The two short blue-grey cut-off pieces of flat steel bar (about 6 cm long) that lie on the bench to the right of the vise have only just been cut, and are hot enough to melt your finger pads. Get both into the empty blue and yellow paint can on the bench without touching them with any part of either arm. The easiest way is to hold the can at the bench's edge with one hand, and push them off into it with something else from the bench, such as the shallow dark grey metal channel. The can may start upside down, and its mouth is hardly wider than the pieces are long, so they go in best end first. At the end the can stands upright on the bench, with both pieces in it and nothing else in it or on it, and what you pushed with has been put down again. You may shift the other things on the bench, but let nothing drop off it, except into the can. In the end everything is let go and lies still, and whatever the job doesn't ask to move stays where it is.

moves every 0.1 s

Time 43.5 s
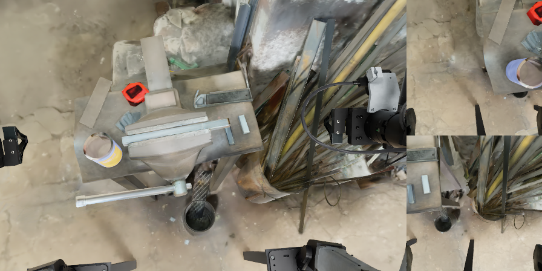C570 R576648312494588548600502509098 L401646297497587549600498510098

R499500500500497500477 L500500500501502499500
R499501501500495500477 L501501500503504499500
R494506504500490500487 L503505501505507498500
R488511508500487500500 L506508501507511497500
R479520515499482500500 L510510502510515497500
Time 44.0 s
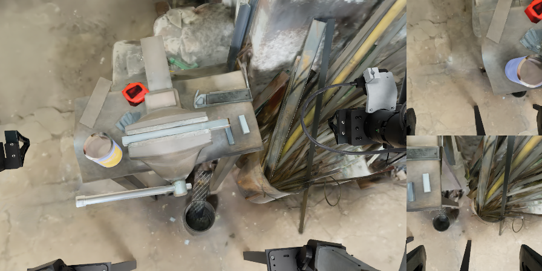C570 R575649313492587548599501516076 L401650297501586550600496505098

R472527520499478500500 L513511505513518496500
R476522517499482500500 L512506506512515497500
R475522518500481500500 L512505508513516497500
R474521520501480500500 L513506509514517497500
R474521518501481501500 L512507507513516497500
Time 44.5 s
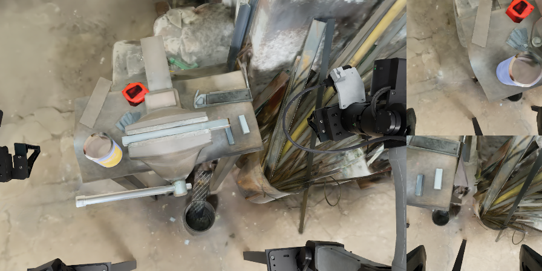C570 R567658319483588543593500537076 L404657297513581557599491489098

R472525520500480501500 L513508506514517496500
R470526521500479501500 L514508508515518496500
R472523518501481501500 L514506506514517497500
R471525519500480501500 L515507507514517497500
R470526519500479500500 L515506507516518496500
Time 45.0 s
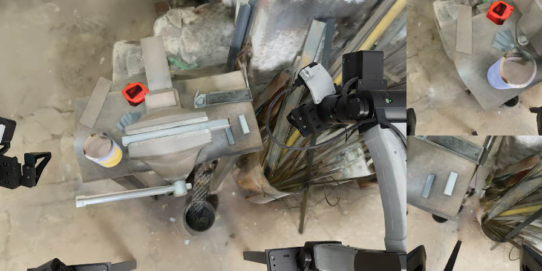C570 R559667325475589538584499555076 L406664299525575562596489474098

R472523517500480501500 L513506505514516496500
R470526517500479501500 L514507505515517496500
R470526518501478501500 L515507506516518496500
R471524515500480501500 L514506505515517496500
R469526516500479501500 L514507505515517496500
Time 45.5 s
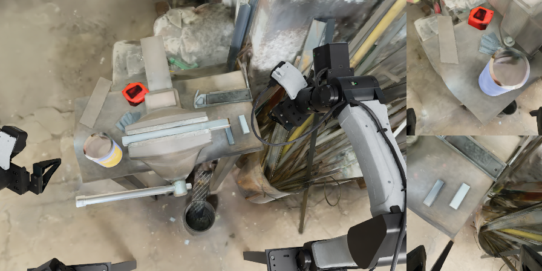C570 R549677333469590531568499573076 L410672299539566564590488457098

R469525518500478501500 L514508506515518496500
R471519517501480502500 L514509504513517495500
R469518519501479502500 L514511504513517495500
R468519518501478502500 L514511503515518494500
R471516516501480502500 L513509503514516495500
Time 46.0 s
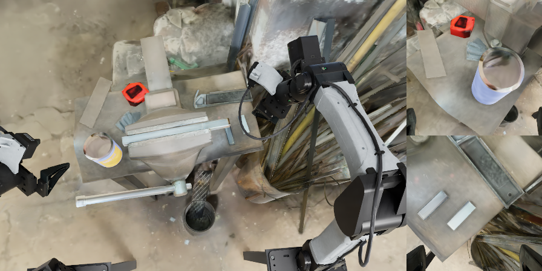C570 R539688341463590522548498588076 L413679301554555563579491439098

R470521515500479502500 L513510502514516494500
R469523515499478502500 L514509502515517494500
R471520513499480502500 L513507501514515494500
R470523511498479502500 L513509501514516493500
R470525508497478501500 L514509501515516493500
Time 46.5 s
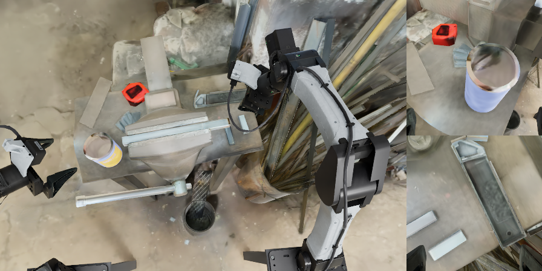C570 R530697349460590515527496596076 L416686302567546558567496426098

R473521507497480501500 L513508500513515493500
R475522504496481501500 L513507499512513493500
R479520499495482501500 L513503498511512493500
R481518499495484501500 L512502498510511493500
R485515495494487501500 L510499498508508493500
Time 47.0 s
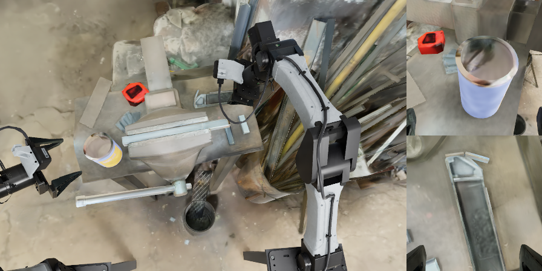C570 R522703357458590509507493600076 L418693303576539553556502417098

R487515493493488501500 L511496499507508493500
R489513492493489501500 L511494500507507493500
R489513492493490501500 L511495500505507493500
R491512489493492501500 L509493500504505493500
R492512488493493501500 L509493501503504494500
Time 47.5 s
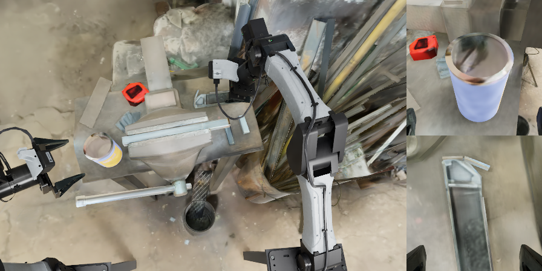C570 R520706359458591506498493600076 L420695303579535550551506414098

R493512489493494501500 L510494501502503493500
R493512492493495501500 L511496502502503493500
R493513493493495501500 L510498502502502493500
R494512490493496501500 L509497501501502493500
R495510487492496501500 L508496499499501493500
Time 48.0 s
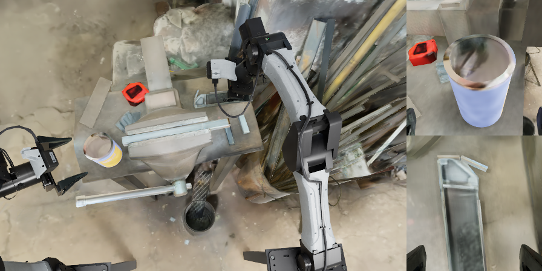C570 R519708361459591504494493600076 L421696305580534549548511413098

R495507486493497502500 L507496498498501492500
R495507487493497502500 L507495497498501492500
R495508487493498502500 L507495496498501492500
R495508487493498502500 L507494496498501492500
R496507489494498501500 L506495496498501493500
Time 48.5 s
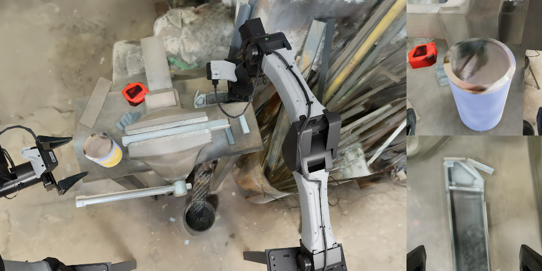C570 R518709359458591501493496600076 L422695305582531549548509413098

R497506491495499501500 L505497497498501495500
R499504495497499500500 L503498498498500497500
L501499499
R500498501
R500498502
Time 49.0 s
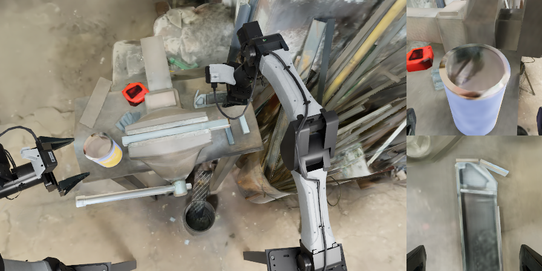C570 R518710357457590497492500600076 L423695304583529548548506413098

R500499502
hold
hold
R500506502 L505503503
R500512503500498500500 L511505506
R499520504500497500500 L519507511
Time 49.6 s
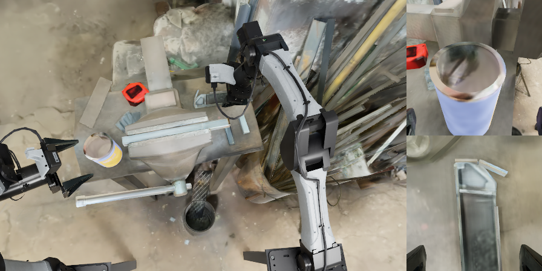C570 R517710357457590497491500600076 L425697303584529547548502412098

R499524505501496500500 L519506517504500503500
R499519505501497500500 L512503519505499504500
R499512505502498500500 L507502522506497505500
R499509504 L504502521505497505500
R499507504502498501500 L505503519505497505500
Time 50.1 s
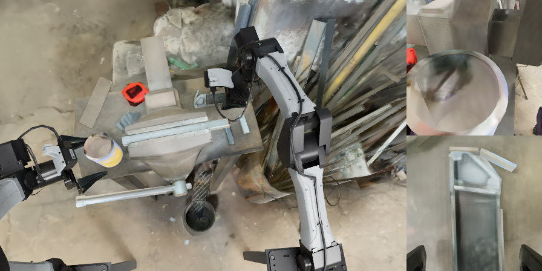C570 R517717358458591495488500599076 L434699306585528544546501411098

R499507503 L503501517505497505500
R499508502 L502503515504497505500
R500508502 L502503514504497505500
R500508502 L502504514504497505500
R500507502 L500504512503497504500
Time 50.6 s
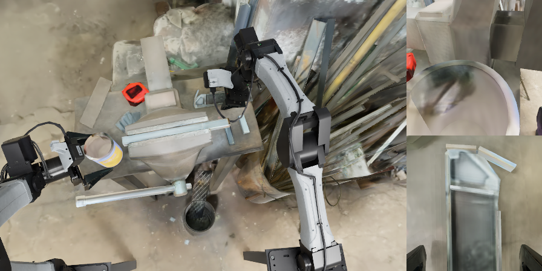C570 R517719359458590495486499599076 L437699309585528544546502411098

R500506501 L499505512503497504500
R500506500 L499505512503497504500
R500505500 L499505511503497504500
R500505500 L498504509503497504500
R500505499 L496504509503497504500
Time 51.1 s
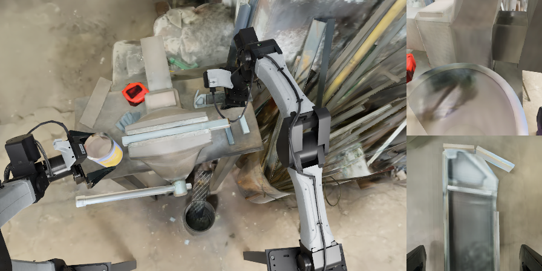C570 R517719359457590496486498599076 L438700310585527545546502411098

R501505499 L496504508503497504500
R501504499 L496504508503497504500
L496504508503497504500
L497503507502498504500
L498501505502499503500
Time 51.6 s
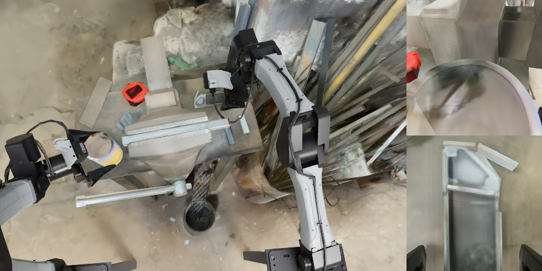C570 R517720359457590495486499599076 L437701311583529547548504412098

L499500503
L499499502
L499498502
L500498501
L500498501
L500498501
hold
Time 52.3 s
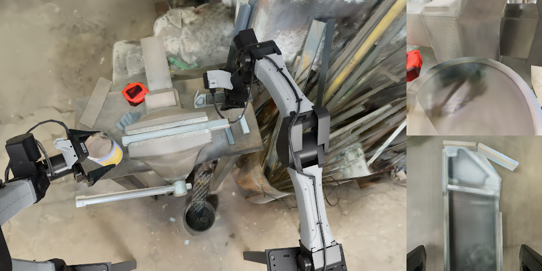C570 R517720359457590495486499599076 L437701311583530547548506412098

L500498501
hold
hold
hold
hold
R500499500500499500460 L500500499499500499460
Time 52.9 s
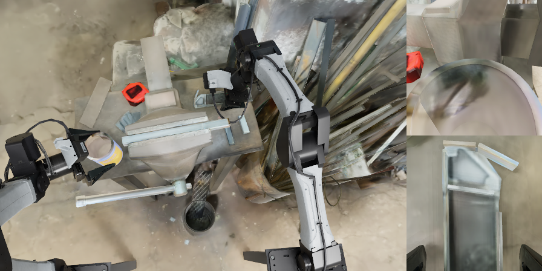C570 R517720359457590495486499599067 L437701312583530548548506412089

R500499500500500500460 L500500500499500500460
R500499500500500500460 L500500500500500500460
R500499500500500499460 L500500499499500499460
R500499500500500500460 L501500499499500499460
R500499500500500500460 L500500499500500499460
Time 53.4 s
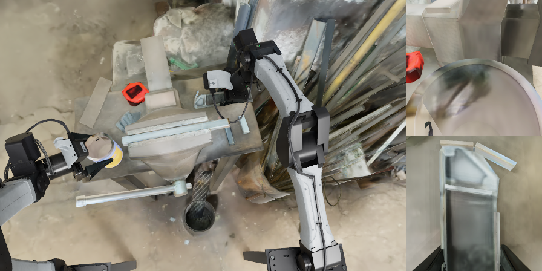C570 R517720359457590495486499599044 L437701312583530548548506412071

R502493500 L499489499
R504487499 L498478498500499499490
R511481500 L497470498499498500490
R517475501501500499490 L496463498
R528474504 L499452498500497501490
R537476504503501499490 L502444497501496502490
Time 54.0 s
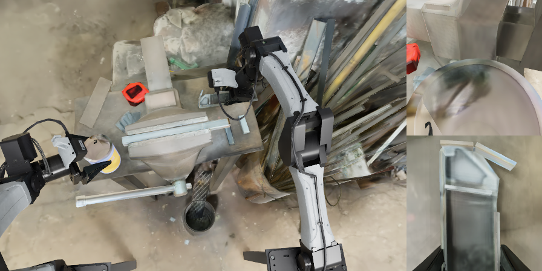C570 R522718358458591492486502599044 L437696309580537548552498414071

R541480501502501499490 L506438492498494503490
R540480498503501499490 L509437488495494504490
R533476496504500499490 L511444488494494503490
R529472495506499499490 L510446486492493503490
R527474497507499499490 L509448485490492504490
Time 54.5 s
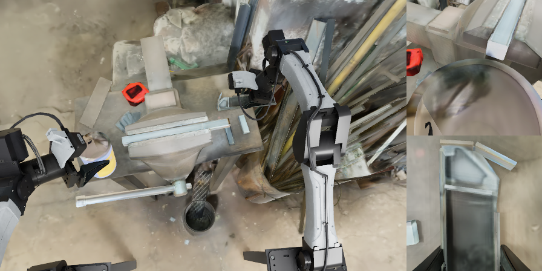C570 R536720356459590489488507599044 L440680304572549548559493419071

R526474498508499499490 L509447485490491504490
R525475500509499499490 L513446484491491504490
R524476501509499498490 L516447481491490504490
R520476502509499498490 L515455483493490503490
R516476504508499498490 L520460483494489502490
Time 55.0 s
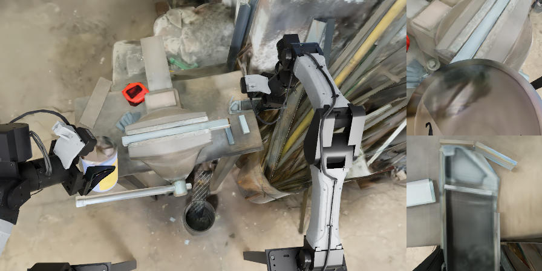C570 R544720354459591490488506599044 L447667295564564542565483426071

R513477504508500499490 L524464484495488502490
R510477504507500499490 L521467489497489501490
R507476503507500499490 L524469492500488499490
R506476503507500499490 L527471496502486498490
R504476503506500499490 L532473496504486497490
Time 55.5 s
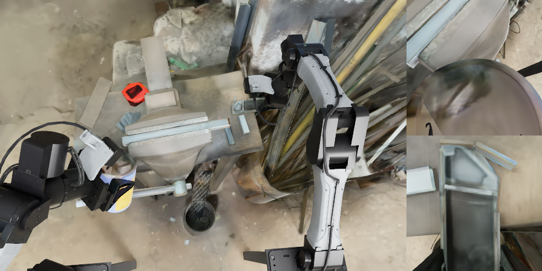C570 R546720354459591491488505599044 L459667285556576533571477433071

R504476503506500499490 L536474498505486494490
R504476503506500499490 L535475504507484492490
R503477503506500499490 L538476508509484490490
R502480503505500499490 L529475515511486489490
R501488502503500500490 L532481516510486489490
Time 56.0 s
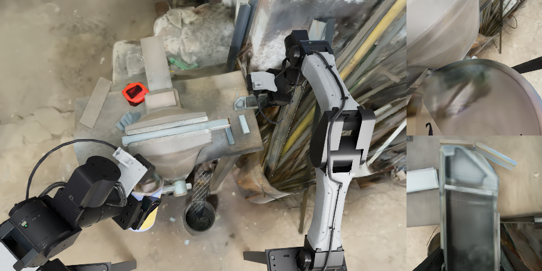C570 R547715355460592495488500599044 L471668278552579532575476438071

R500498501 L536488516509486489490
R500504499 L544492512510487489490
R500505499 L537486513510489487490
R500505499 L536485517511488485490
R500504499 L540484519512487484490
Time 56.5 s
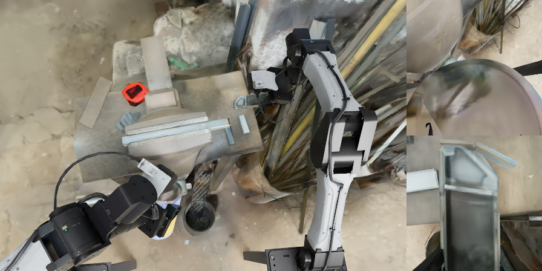C570 R547713355460592497488498599044 L482676275548581535580477444071

R500504499 L547488518512487485490
R500504499 L541484516511490485490
R500504499 L541485518511489484490
R499504499 L541485521513488483490
R500504499 L548490521514487483490
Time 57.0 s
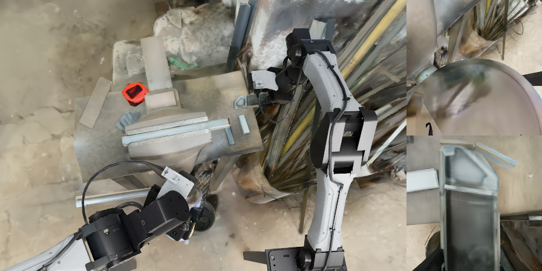C570 R547713355460592497488498599044 L493684274545580539583479448071

R500504499 L541486518512490484490
R499504499 L540486520512489483490
R499504499 L541486525514488483490
R499504499 L547491526516488483490
R499504499 L540487522514490484490
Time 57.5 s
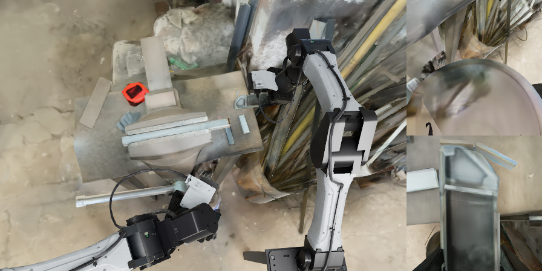C570 R547713355460592496488499599044 L504695274543579544585481450071

R499503499 L538487524515489483490
L539486528516488482490
L544492531518487483490
L536487527516489484490
L536484529517489484490
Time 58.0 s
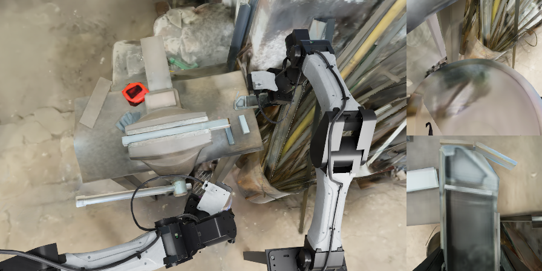C570 R547714355460592496488499599044 L512707276539577550587486453071

L539479533519489482490
L544484538521488481490
L539477533519489482490
L539476534520489482490
L541474537521489481490
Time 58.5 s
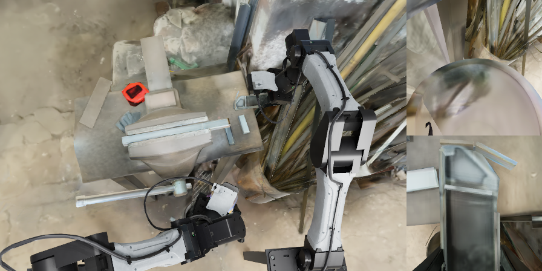C570 R547714355460592496488499599044 L518719281536573559590491456071

L546479541523488481490
L537474536521489482490
L534475535521489484490
L534476537522489485490
L541481540524488485490
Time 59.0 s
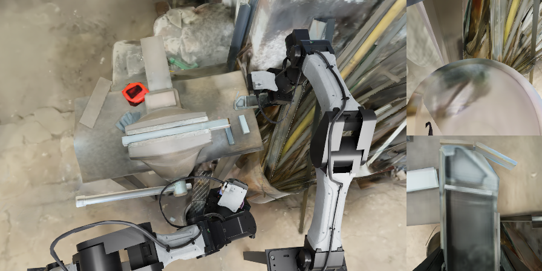C570 R547714355460592496488499599044 L526730288533565568591495460071

L534474534521489485490
L529473533520489485490
L526469532520489486490
L530470533521489485490
L526468530519489485490
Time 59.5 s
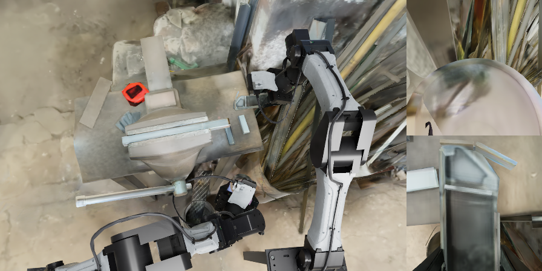C570 R547714355460592496488499599044 L533738293531560574592498462071

L521466528518489486490
L518464526517489486490
L519462526516489486490
L518462525516489486490
L517460525515489486490
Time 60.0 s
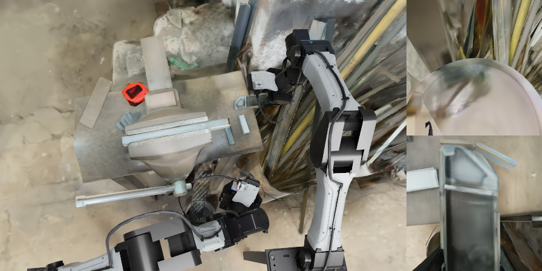C570 R547714355460592496488499599044 L536742296530556578593500464071

L516460525514490487490
L515460525513490487490
L515460526513490487490
L512461524512490488490
L509461522512490489490
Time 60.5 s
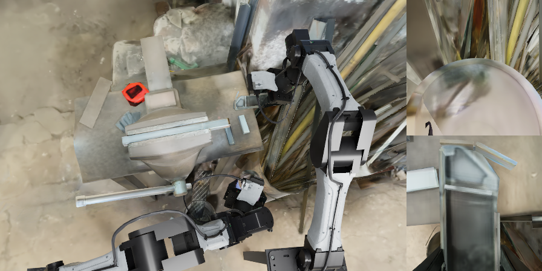C570 R547714355460592496488499599044 L540742297530554579594499465071

L506462520512490489490
L505462520512490489490
L506461520512490489490
L506461520512490489490
L506463519511491489490
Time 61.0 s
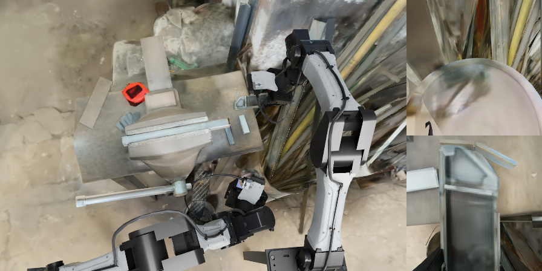C570 R547714355460592496488499599044 L541740299529551581594499467071

L504467516509492490490
L502474513507494492490
L501479509506495494490
L502483506504497495490
L504486503502499496490
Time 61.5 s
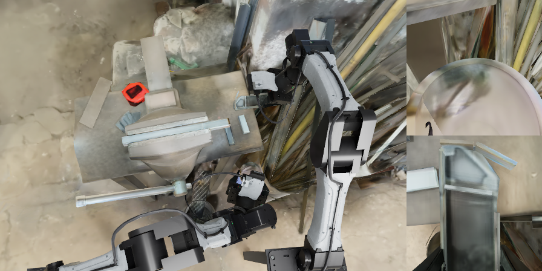C570 R547714355460592496488499599044 L540736302526544586596496473071

L504490500501501497490
L504492499
L504493499
L503494499
L502495499
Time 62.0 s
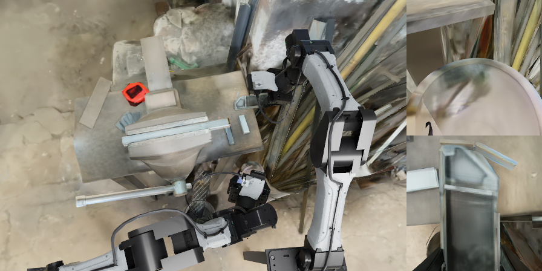C570 R547714355460592496488499599044 L541734303527542587596494473071

L502497499
hold
L500503498
L499504498
L499504498
L499504498
L499504498
L499504498
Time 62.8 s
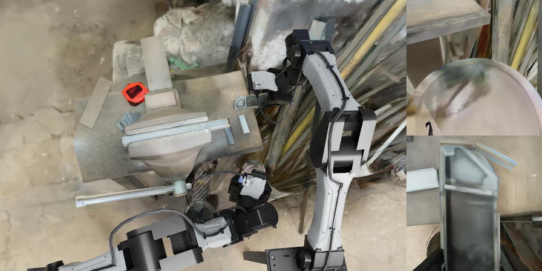C570 R547714355460592496488499599044 L542732303528542587596493473071

L499504498
L499504499
L499503499
L500502499
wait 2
R500506501 L498502502
R500512502 L497502505
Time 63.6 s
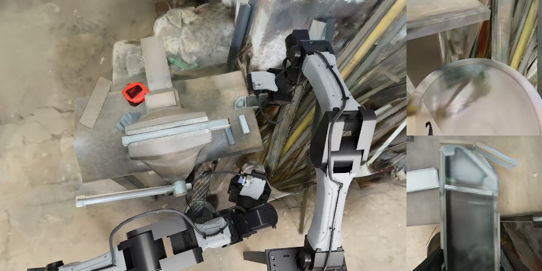C570 R547714354460592495488500599044 L541733302528542586596493472071

R500516503 L496503507
R500519505 L495503510
R500518505 L495502511
R500518503 L496502510
R501514498 L497502507
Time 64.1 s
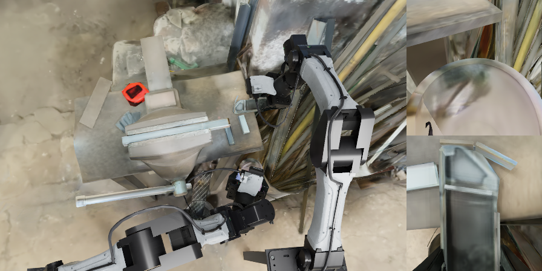C570 R547718354460591494488501599044 L540734305528543586596494472071

R502510493 L499502504
R502504486 L499502503
R506501480503500497490 L499502502
R508501474502500496490 L499502502
R509501475502500495490 L499502503
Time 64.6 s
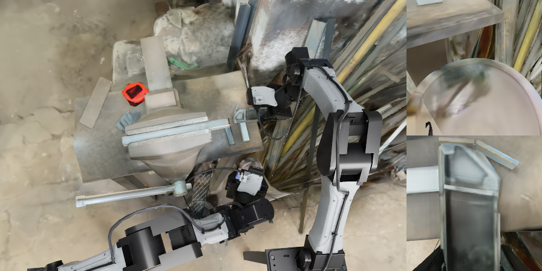C570 R547721345456590494489501599044 L540734305528543586596494472071

R509501477503499495490 L499502503
R510501478503499495490 L499502502
R510501477503500495490 L499502502
R510501476503500495490 L499502501
R510501476503499495490 L500503500
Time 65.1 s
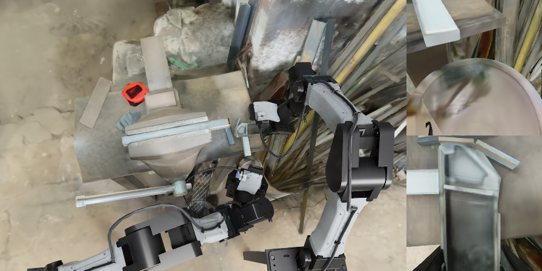C570 R548721334457590494489501599044 L540733306528542586596493472071

R510501477503499495490 L500503499
R510502477503499495490 L500503499
R510501476503499496490 L500503500
R510497483502499496490 L500503500
R509493491502499496490 L500503499
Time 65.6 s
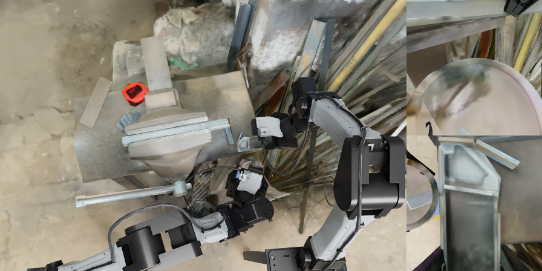C570 R549720323457590493488502599044 L540733306528542586596493472071

R508486501503499496490 L499503500
R507480504503500496490 L499502500
R506476507504500496490 L499502500
R506478509505500496490 L500502500
R505479512505500497490 L500502500
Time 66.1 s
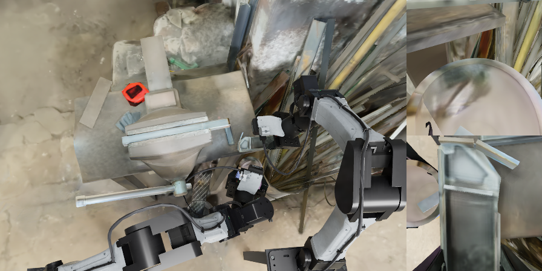C570 R549718322458590492488503599044 L540733306528542586596493472071

R505481511504500497490 L499502500
R505481512504500497490 L499502500
R505482512504500497490 L500502500
R505483511504500497490 L500502500
R504483511503500497490 L499502500
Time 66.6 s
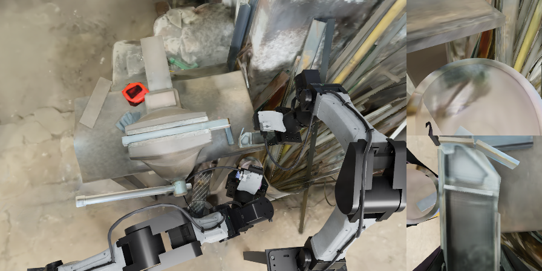C570 R549713324458590493488502599044 L540733306528542586596493472071

R505486510503500497490
R505489508503500497490 L500502500
R505493506503500497490
R505494505502500497490
R505494506503500497490
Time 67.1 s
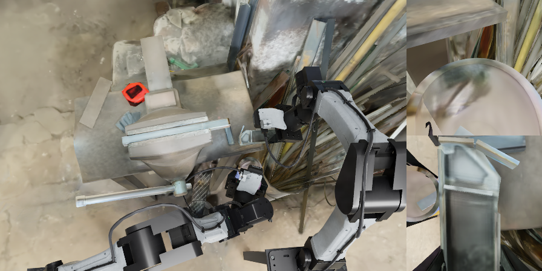C570 R549712325458590494488502599044 L540734306528543586596494472071

R505494506503500497490
R504495506503500497490 L501498500
R503495505503500498490 L501498500
R502496503 L501498500
R501497502 L501498500
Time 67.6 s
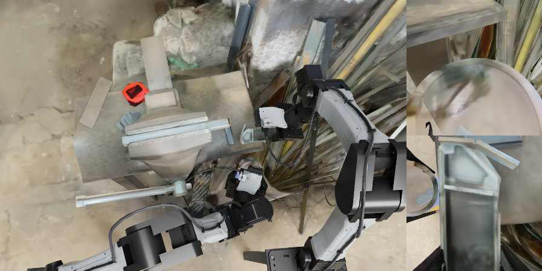C570 R550711326460592495488501599044 L540734306528543586596494472071

R500497502 L501498500
R500497502
R500497502 L501498500
R500498501
hold
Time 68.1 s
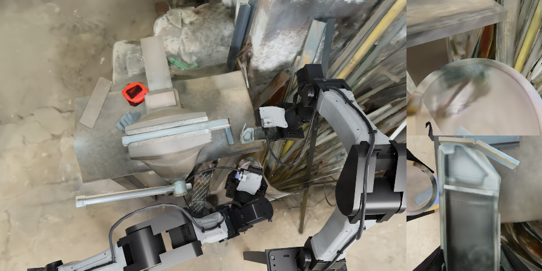C570 R551710327460592496488500599044 L540734306528543586596494472071

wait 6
R496500505 L497499498
R492499509499499501490 L495500497
R486498519499499502490 L489500494
R480501525497499503490 L483500493
R474511526494499503490 L477500493
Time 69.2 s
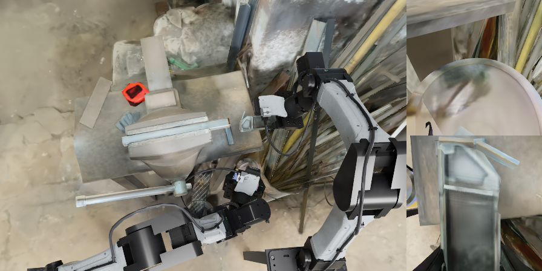C570 R549706334460592501488493599044 L538736305528543586596494472071

R472517522492499503490 L479495495
R474518517492500503490 L485485497501499497490
R482515507493501503490 L495476500502499494490
R485515505493500502490 L499472501502499493490
R486517504494499501490 L499473502502499493490
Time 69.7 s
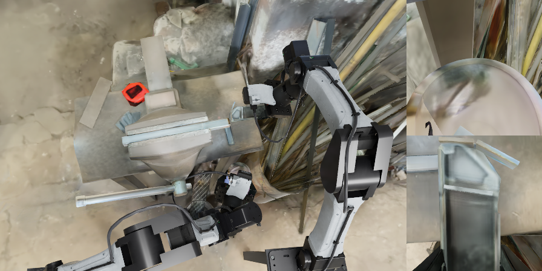C570 R543707343459591499486495599044 L532739303526545585596497472071

R484519507494498501490 L495478501502499495490
R484521505494498500490 L493483500501500496490
R487520503494498500490 L492486500501500497490
R490517500494499500490 L494486501501499497490
R492517499495499500490 L496484502501499497490
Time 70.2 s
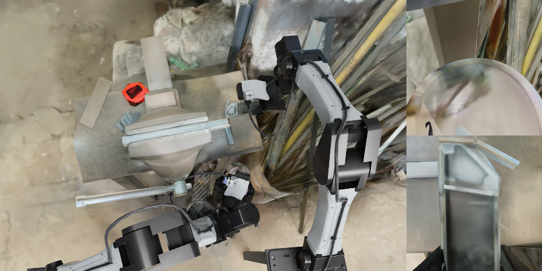C570 R539709347459591498484495599044 L530739303527545586596496472071

R492518500495499499490 L497482503501499496490
R491520501495498499490 L496482503501500496490
R490521502495498498490 L496482504501500496490
R493520499495498498490 L496483503501500497490
R495518497495499498490 L497483503501500497490
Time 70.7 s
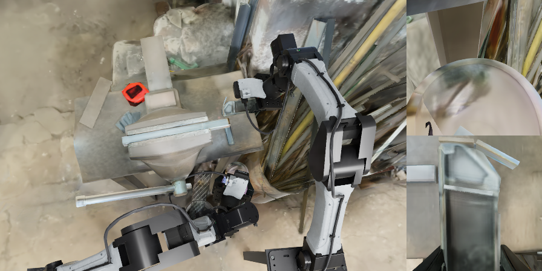C570 R537710349460591498482495598044 L530738303526544586596496473071

R497517496495499499490 L498484502501500497490
R497516496495499499490 L498484501501500497490
R497516496495499499490 L499485502
R497517496495500499490 L500490502
R497515496495500499490 L500496501
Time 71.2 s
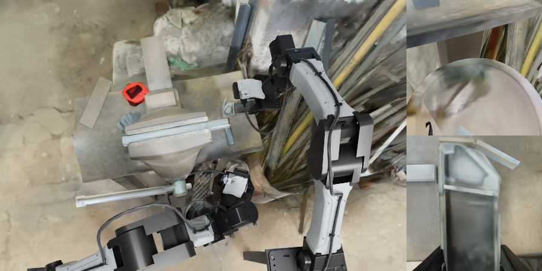C570 R537713348460592495482497598044 L530733304528542587596492473071

R498510496497500499490 L499502499
R499504498 L499506498
L499505498
L500504498
L500504499
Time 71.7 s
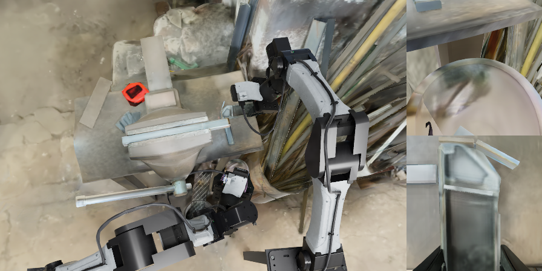C570 R536715347461592493481499598044 L529733304528542587596492473071

L500504499
L500504499
L500504499
L500504499
R500504501 L500504499
R499510501 L500503499
R499514502 L500503499
R499518501 L500503499
R499517500 L500503499
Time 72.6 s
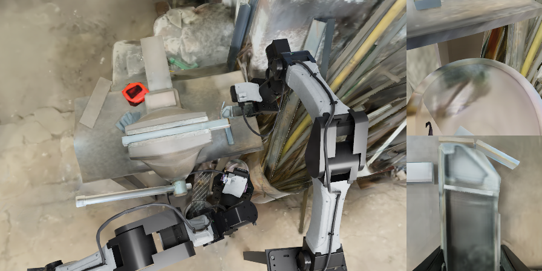C570 R536716348461592494482499598044 L529734304528542586596493473071

R499517499 L500502499
R501515492
R501511488
R503507481
R504502477
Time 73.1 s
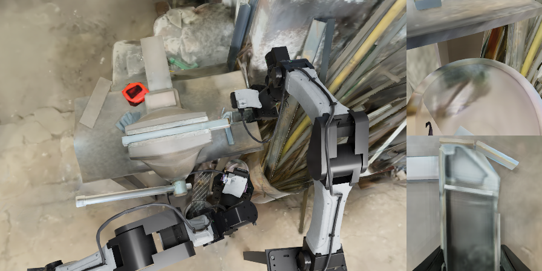C570 R537720344460592494482499598044 L529734304528542586596493473071

R505502472
R505502472
R505501474
R506501474
R506501474
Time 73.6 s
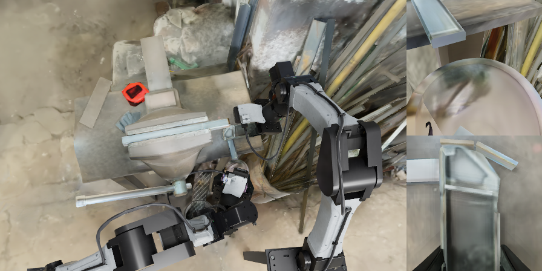C570 R539720332460591493482500598044 L529734304528542586596493473071

R506501474
R506501474
R507501474
R506497481
R504493488
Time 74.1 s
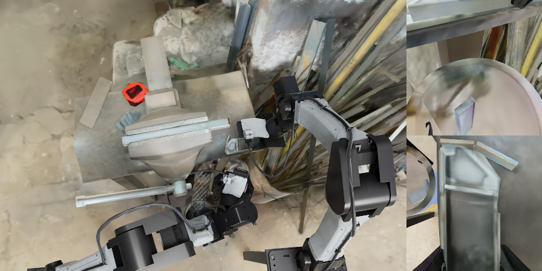C570 R540720322460591493482500598044 L529734304528543586596493473071

R502484499
R501475503
R500468508
R498463514
R499470511
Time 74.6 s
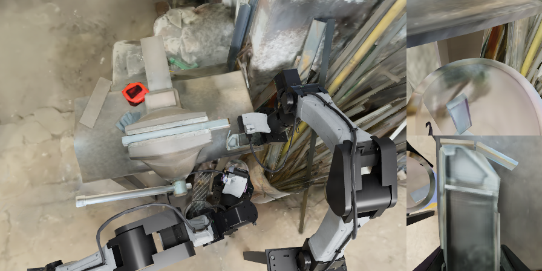C570 R540715324461592493482500598044 L529734304528543586596493473071

R500480504
R501489497
R501491497
R501491500
R500491501
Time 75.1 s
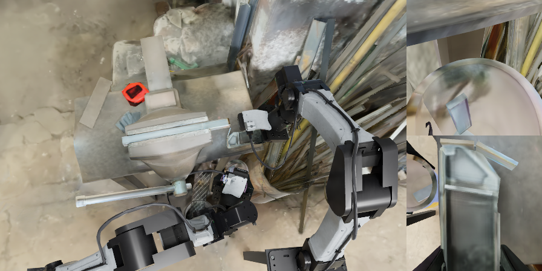C570 R540712325461592492482501598044 L529734304527543586596493473071

R500491502
R500492503
R500494503
R500498502
hold
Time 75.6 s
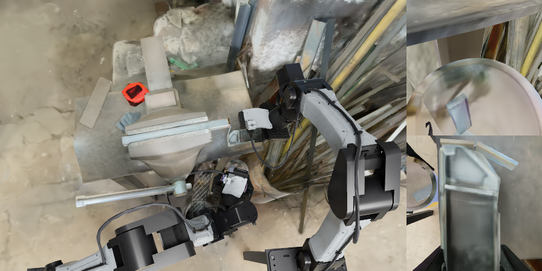C570 R540710325461592494482499598044 L529734304527543586596493473071

hold
hold
R499500503500500501490 L501496493
R499498505500502502490 L502494485500501500490
R498493514501503504490 L500488483501501499490
R498489522501505506490 L498483481502502499490
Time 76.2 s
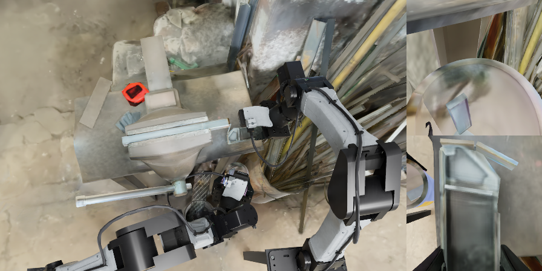C570 R540708328460592496482496598044 L529736301528544585596495471071

R496487529501507508490 L496466481503502497490
R494491532499508509490 L496447484505502493490
R493502519495506507490 L502441492506501490490
R489508516494507506490 L505434493507501488490
R487510516493509506490 L504434491507502488490
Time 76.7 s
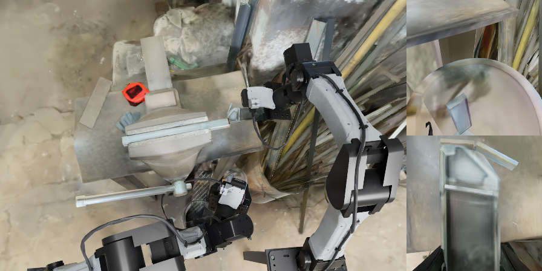C570 R540701338455589504488490599044 L527728295532542585594493468071

R484509523494511506490 L496436486507503491490
R487509520496509505490 L497449489506502494490
R481513522496510504490 L497448490506502493490
R476515525496512504490 L495446490505503493490
R471517533497514503490 L490441487505504493490
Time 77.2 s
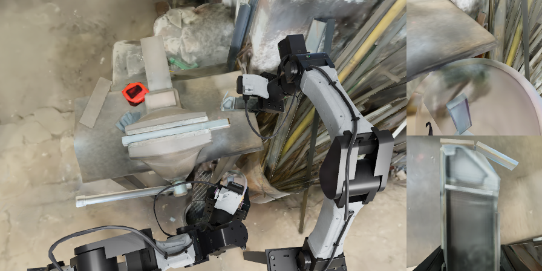C570 R535701346454588507501493600044 L524713291538536585592489463071

R477517527497512503490 L495448489505503493490
R478519528497513502490 L493448490504504494490
R478520530497515500490 L488451489503504496490
R475523535498516499490 L481450488502505498490
R479522528498513499490 L487458490501505498490
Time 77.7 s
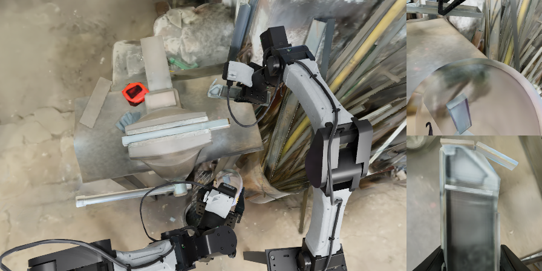C570 R526704355454588511514495599044 L519697288542531586591486461071

R481522524498512499490 L487459490500506499490
R484521523498512499490 L483462489499508500490
R482522527499512498490 L476463488498509503490
R485521521499509499490 L482470491498508502490
R485522516499506499490 L482469492498508502490
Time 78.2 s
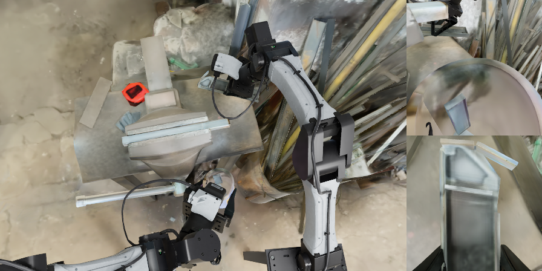C570 R520707361457589514524496597044 L512683285546531583589485456071

R487522511498505499490 L478471494497508503490
R487521513498504499490 L471470493496508505490
R489520511499503499490 L477475494497507504490
R491520506498501499490 L477474494497508504490
R493521501498500499490 L476477493496509506490
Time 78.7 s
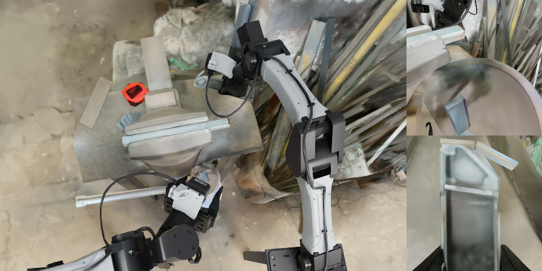C570 R517709363458590514525497597044 L502673284549535580587487453071

R492521501498499499490 L470474492495510507490
R493520502 L478475493496508504490
R492523500498497499490 L478471493496508503490
R492524499498495499490 L478468494496509503490
R491524498498494499490 L473461494495510504490
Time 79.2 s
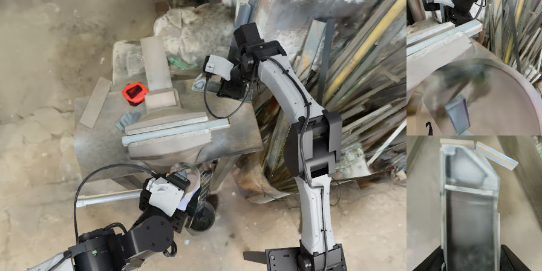C570 R515711362459590511523499597044 L490668284548544576586493450071

R492522499499495500490 L480463494497509501490
R493521499499496500490 L479463494498510501490
R493522500499497501490 L477468493497511502490
R493524500 L469469494496512504490
R493524500 L477470493497510502490
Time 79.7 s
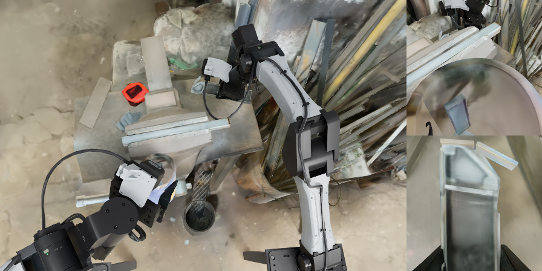C570 R515712361459591509519499598044 L477659286547551572585495448071

R494528500 L477470493498512500490
R494531500 L476473494498514501490
R494533501 L470475495498514501490
R494529501 L467477498501514501490
R493526502 L471480498502517499490
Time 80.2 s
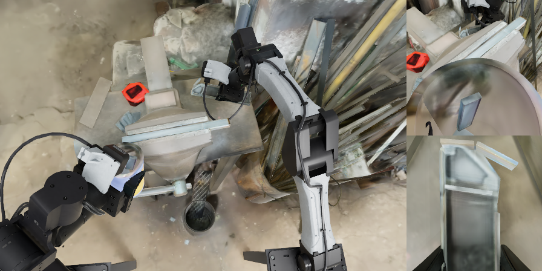C570 R515714361459591509519499598044 L460655290545556569585498447071

R494524501 L481484496503518498490
R494523501 L487491499504519498490
R494524501 L491495500506521496490
R494524500 L495498501507521494490
R495521499 L495509506508519494490
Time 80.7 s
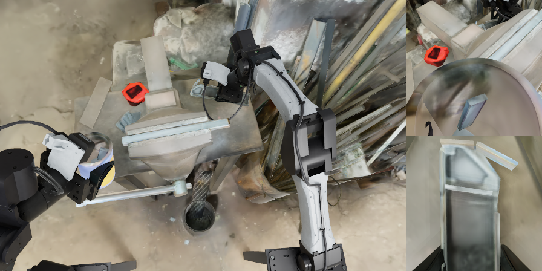C570 R514717361459591509519499598044 L446657295545558568583500445071

R496514499 L501515509509520493490
R497503501 L503515513511520492490
R497499501 L509503510511518492490
L510501512514517491490
L510502514516517490490
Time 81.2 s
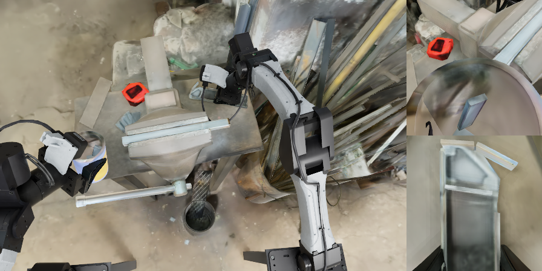C570 R514720361458591508518500598044 L439670300548557566581500441071

L507510517515516490490
L507505512512514491490
L508503513514515491490
L508501515516516490490
L505507518517515490490
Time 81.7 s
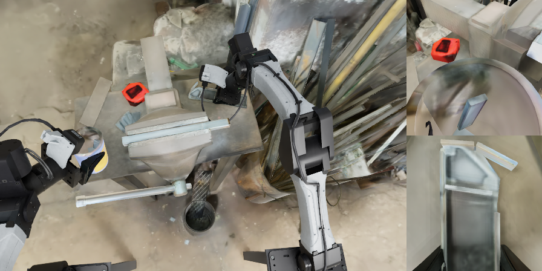C570 R513720361458590508518500598044 L433682308553550569579501439071

L507503512514514491490
L508502511515515492490
L508500513517516491490
L506503515517516491490
L505506511515515491490
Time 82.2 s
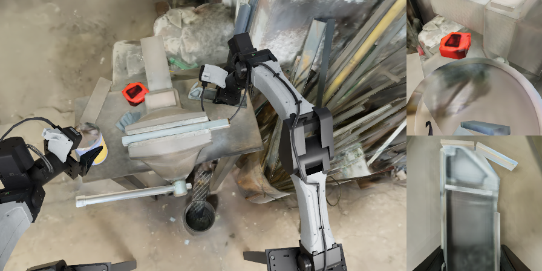C570 R513720361458590508518500598044 L428695316555544571578501438071

L508502507515515492490
L511494504515515493490
L514491500514516493490
L516491496512516493490
L516493493510516493490
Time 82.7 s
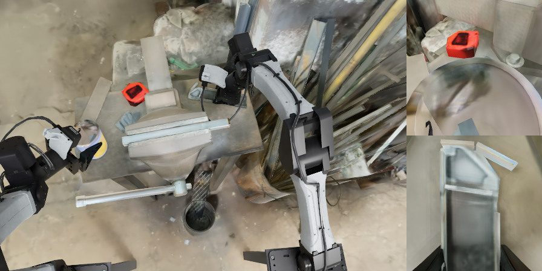C570 R513720361458590508518500598044 L426700320557539572577505436071

L517493490508515494490
L517493489507514494490
L517496487505513494490
L517499487505513493490
L516502487503513493490
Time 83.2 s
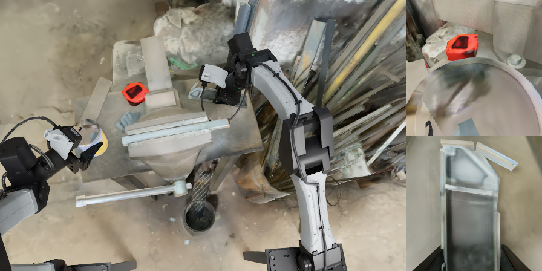C570 R513720361458590508518500598044 L427701321559535573575509435071

L516502486502512493490
L515501485500511494490
L515501484499511494490
L515501484499511494490
L514502484499511494490
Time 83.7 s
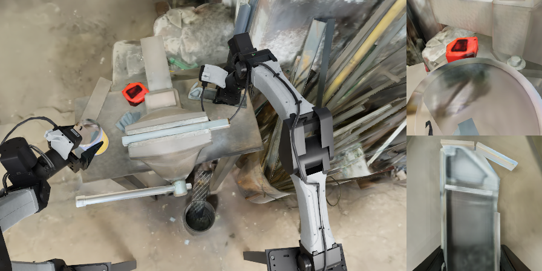C570 R513720361458590508518500598044 L427701322560533573574510434071

L515501484499511494490
L514501485498510494490
L514501486498509494490
L512501488498508494490
L510501491498506495490
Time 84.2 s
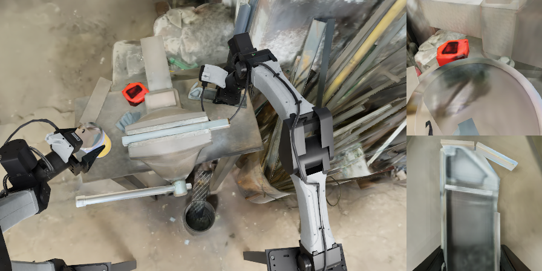C570 R513720361458590508518500598044 L429701319564531570571509430071

L507501494498505496490
L505500496498503497490
L503500498
hold
hold
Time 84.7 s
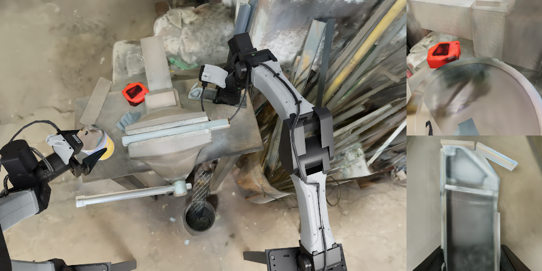C570 R513720361458590508518500598044 L430701318568530567568506427071

hold
R501500500500500499532 L500500500500500500528
R501500500500500499532 L500500500500500500528
R501500500500500500529 L499500501500499500524
L497503502498497501500
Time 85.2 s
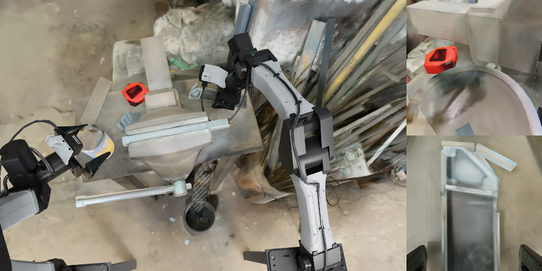C570 R513720361458590508518500598075 L431700317570528565566507426097

L496505502497497501500
L496505502497496501500
L496505502497497501500
R500494500 L493500498497497501500
R501488499 L490495494498498501500
R505478498 L486486489
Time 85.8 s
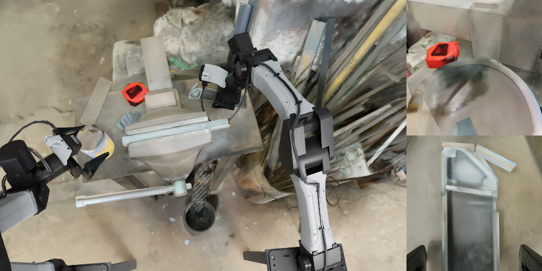C570 R513720361458590507518500598075 L429700317568530567569505428097

R508470496 L483480485
R514460491 L480474478
R520449489 L480471472500503500500
R523442489504500501500 L482473469499504499500
R524444486504499501500 L487477468498505497500
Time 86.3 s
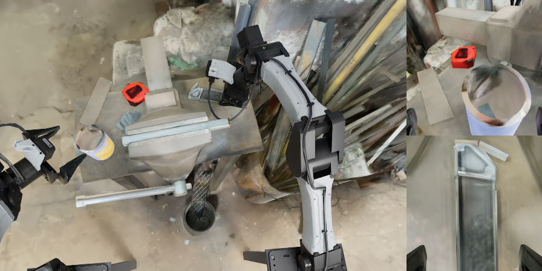C570 R518709359458591508519500598075 L418688311563530571572510431097

R517463487 L498489475496506496500
R509480488 L506497481496506496500
R503492491 L510500487498506496500
R501495492 L508499491500505497500
R501494493 L506496495502504498500
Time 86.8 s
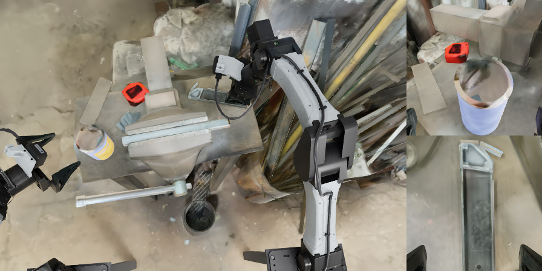C570 R522703357459591508519499598075 L417687306566532568570505429097

R501494494 L505495496502504498500
R500493496 L504495498502503498500
R500490498 L502496499
R500490500 L501498500
R500493500
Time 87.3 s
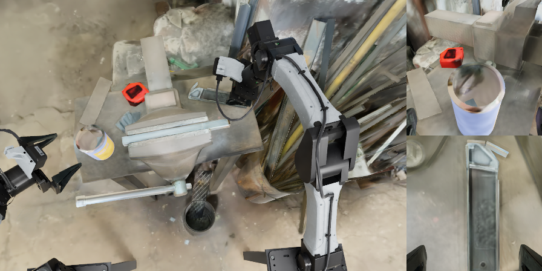C570 R522702355458590508517499598075 L418686305569530566568505427097

R500498501
hold
R501503500
R500503500
R500503501
R501503501
R501503501
R500502501
R500502500
R500502500
R500502501
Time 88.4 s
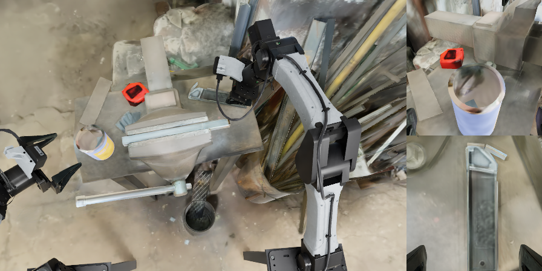C570 R522701355458590508517499598075 L418685306569529566568506427097

R500502501
R500502501
R500502501
R500502501
R500502501
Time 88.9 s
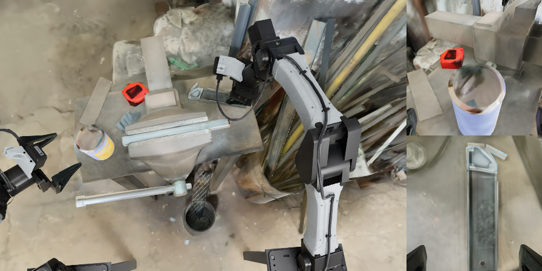C570 R522701355458590508517499598075 L418686306569529566568506427097

R500502501
R500502501
R500502501
R500502501
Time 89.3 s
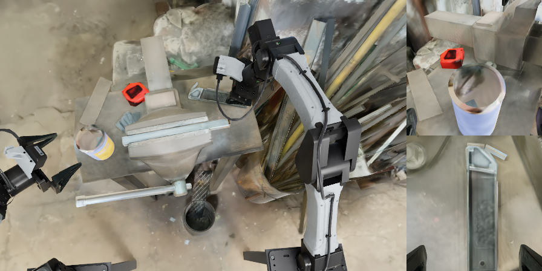C570 R522701355458590508517499598075 L418686306569529566568506427097

done
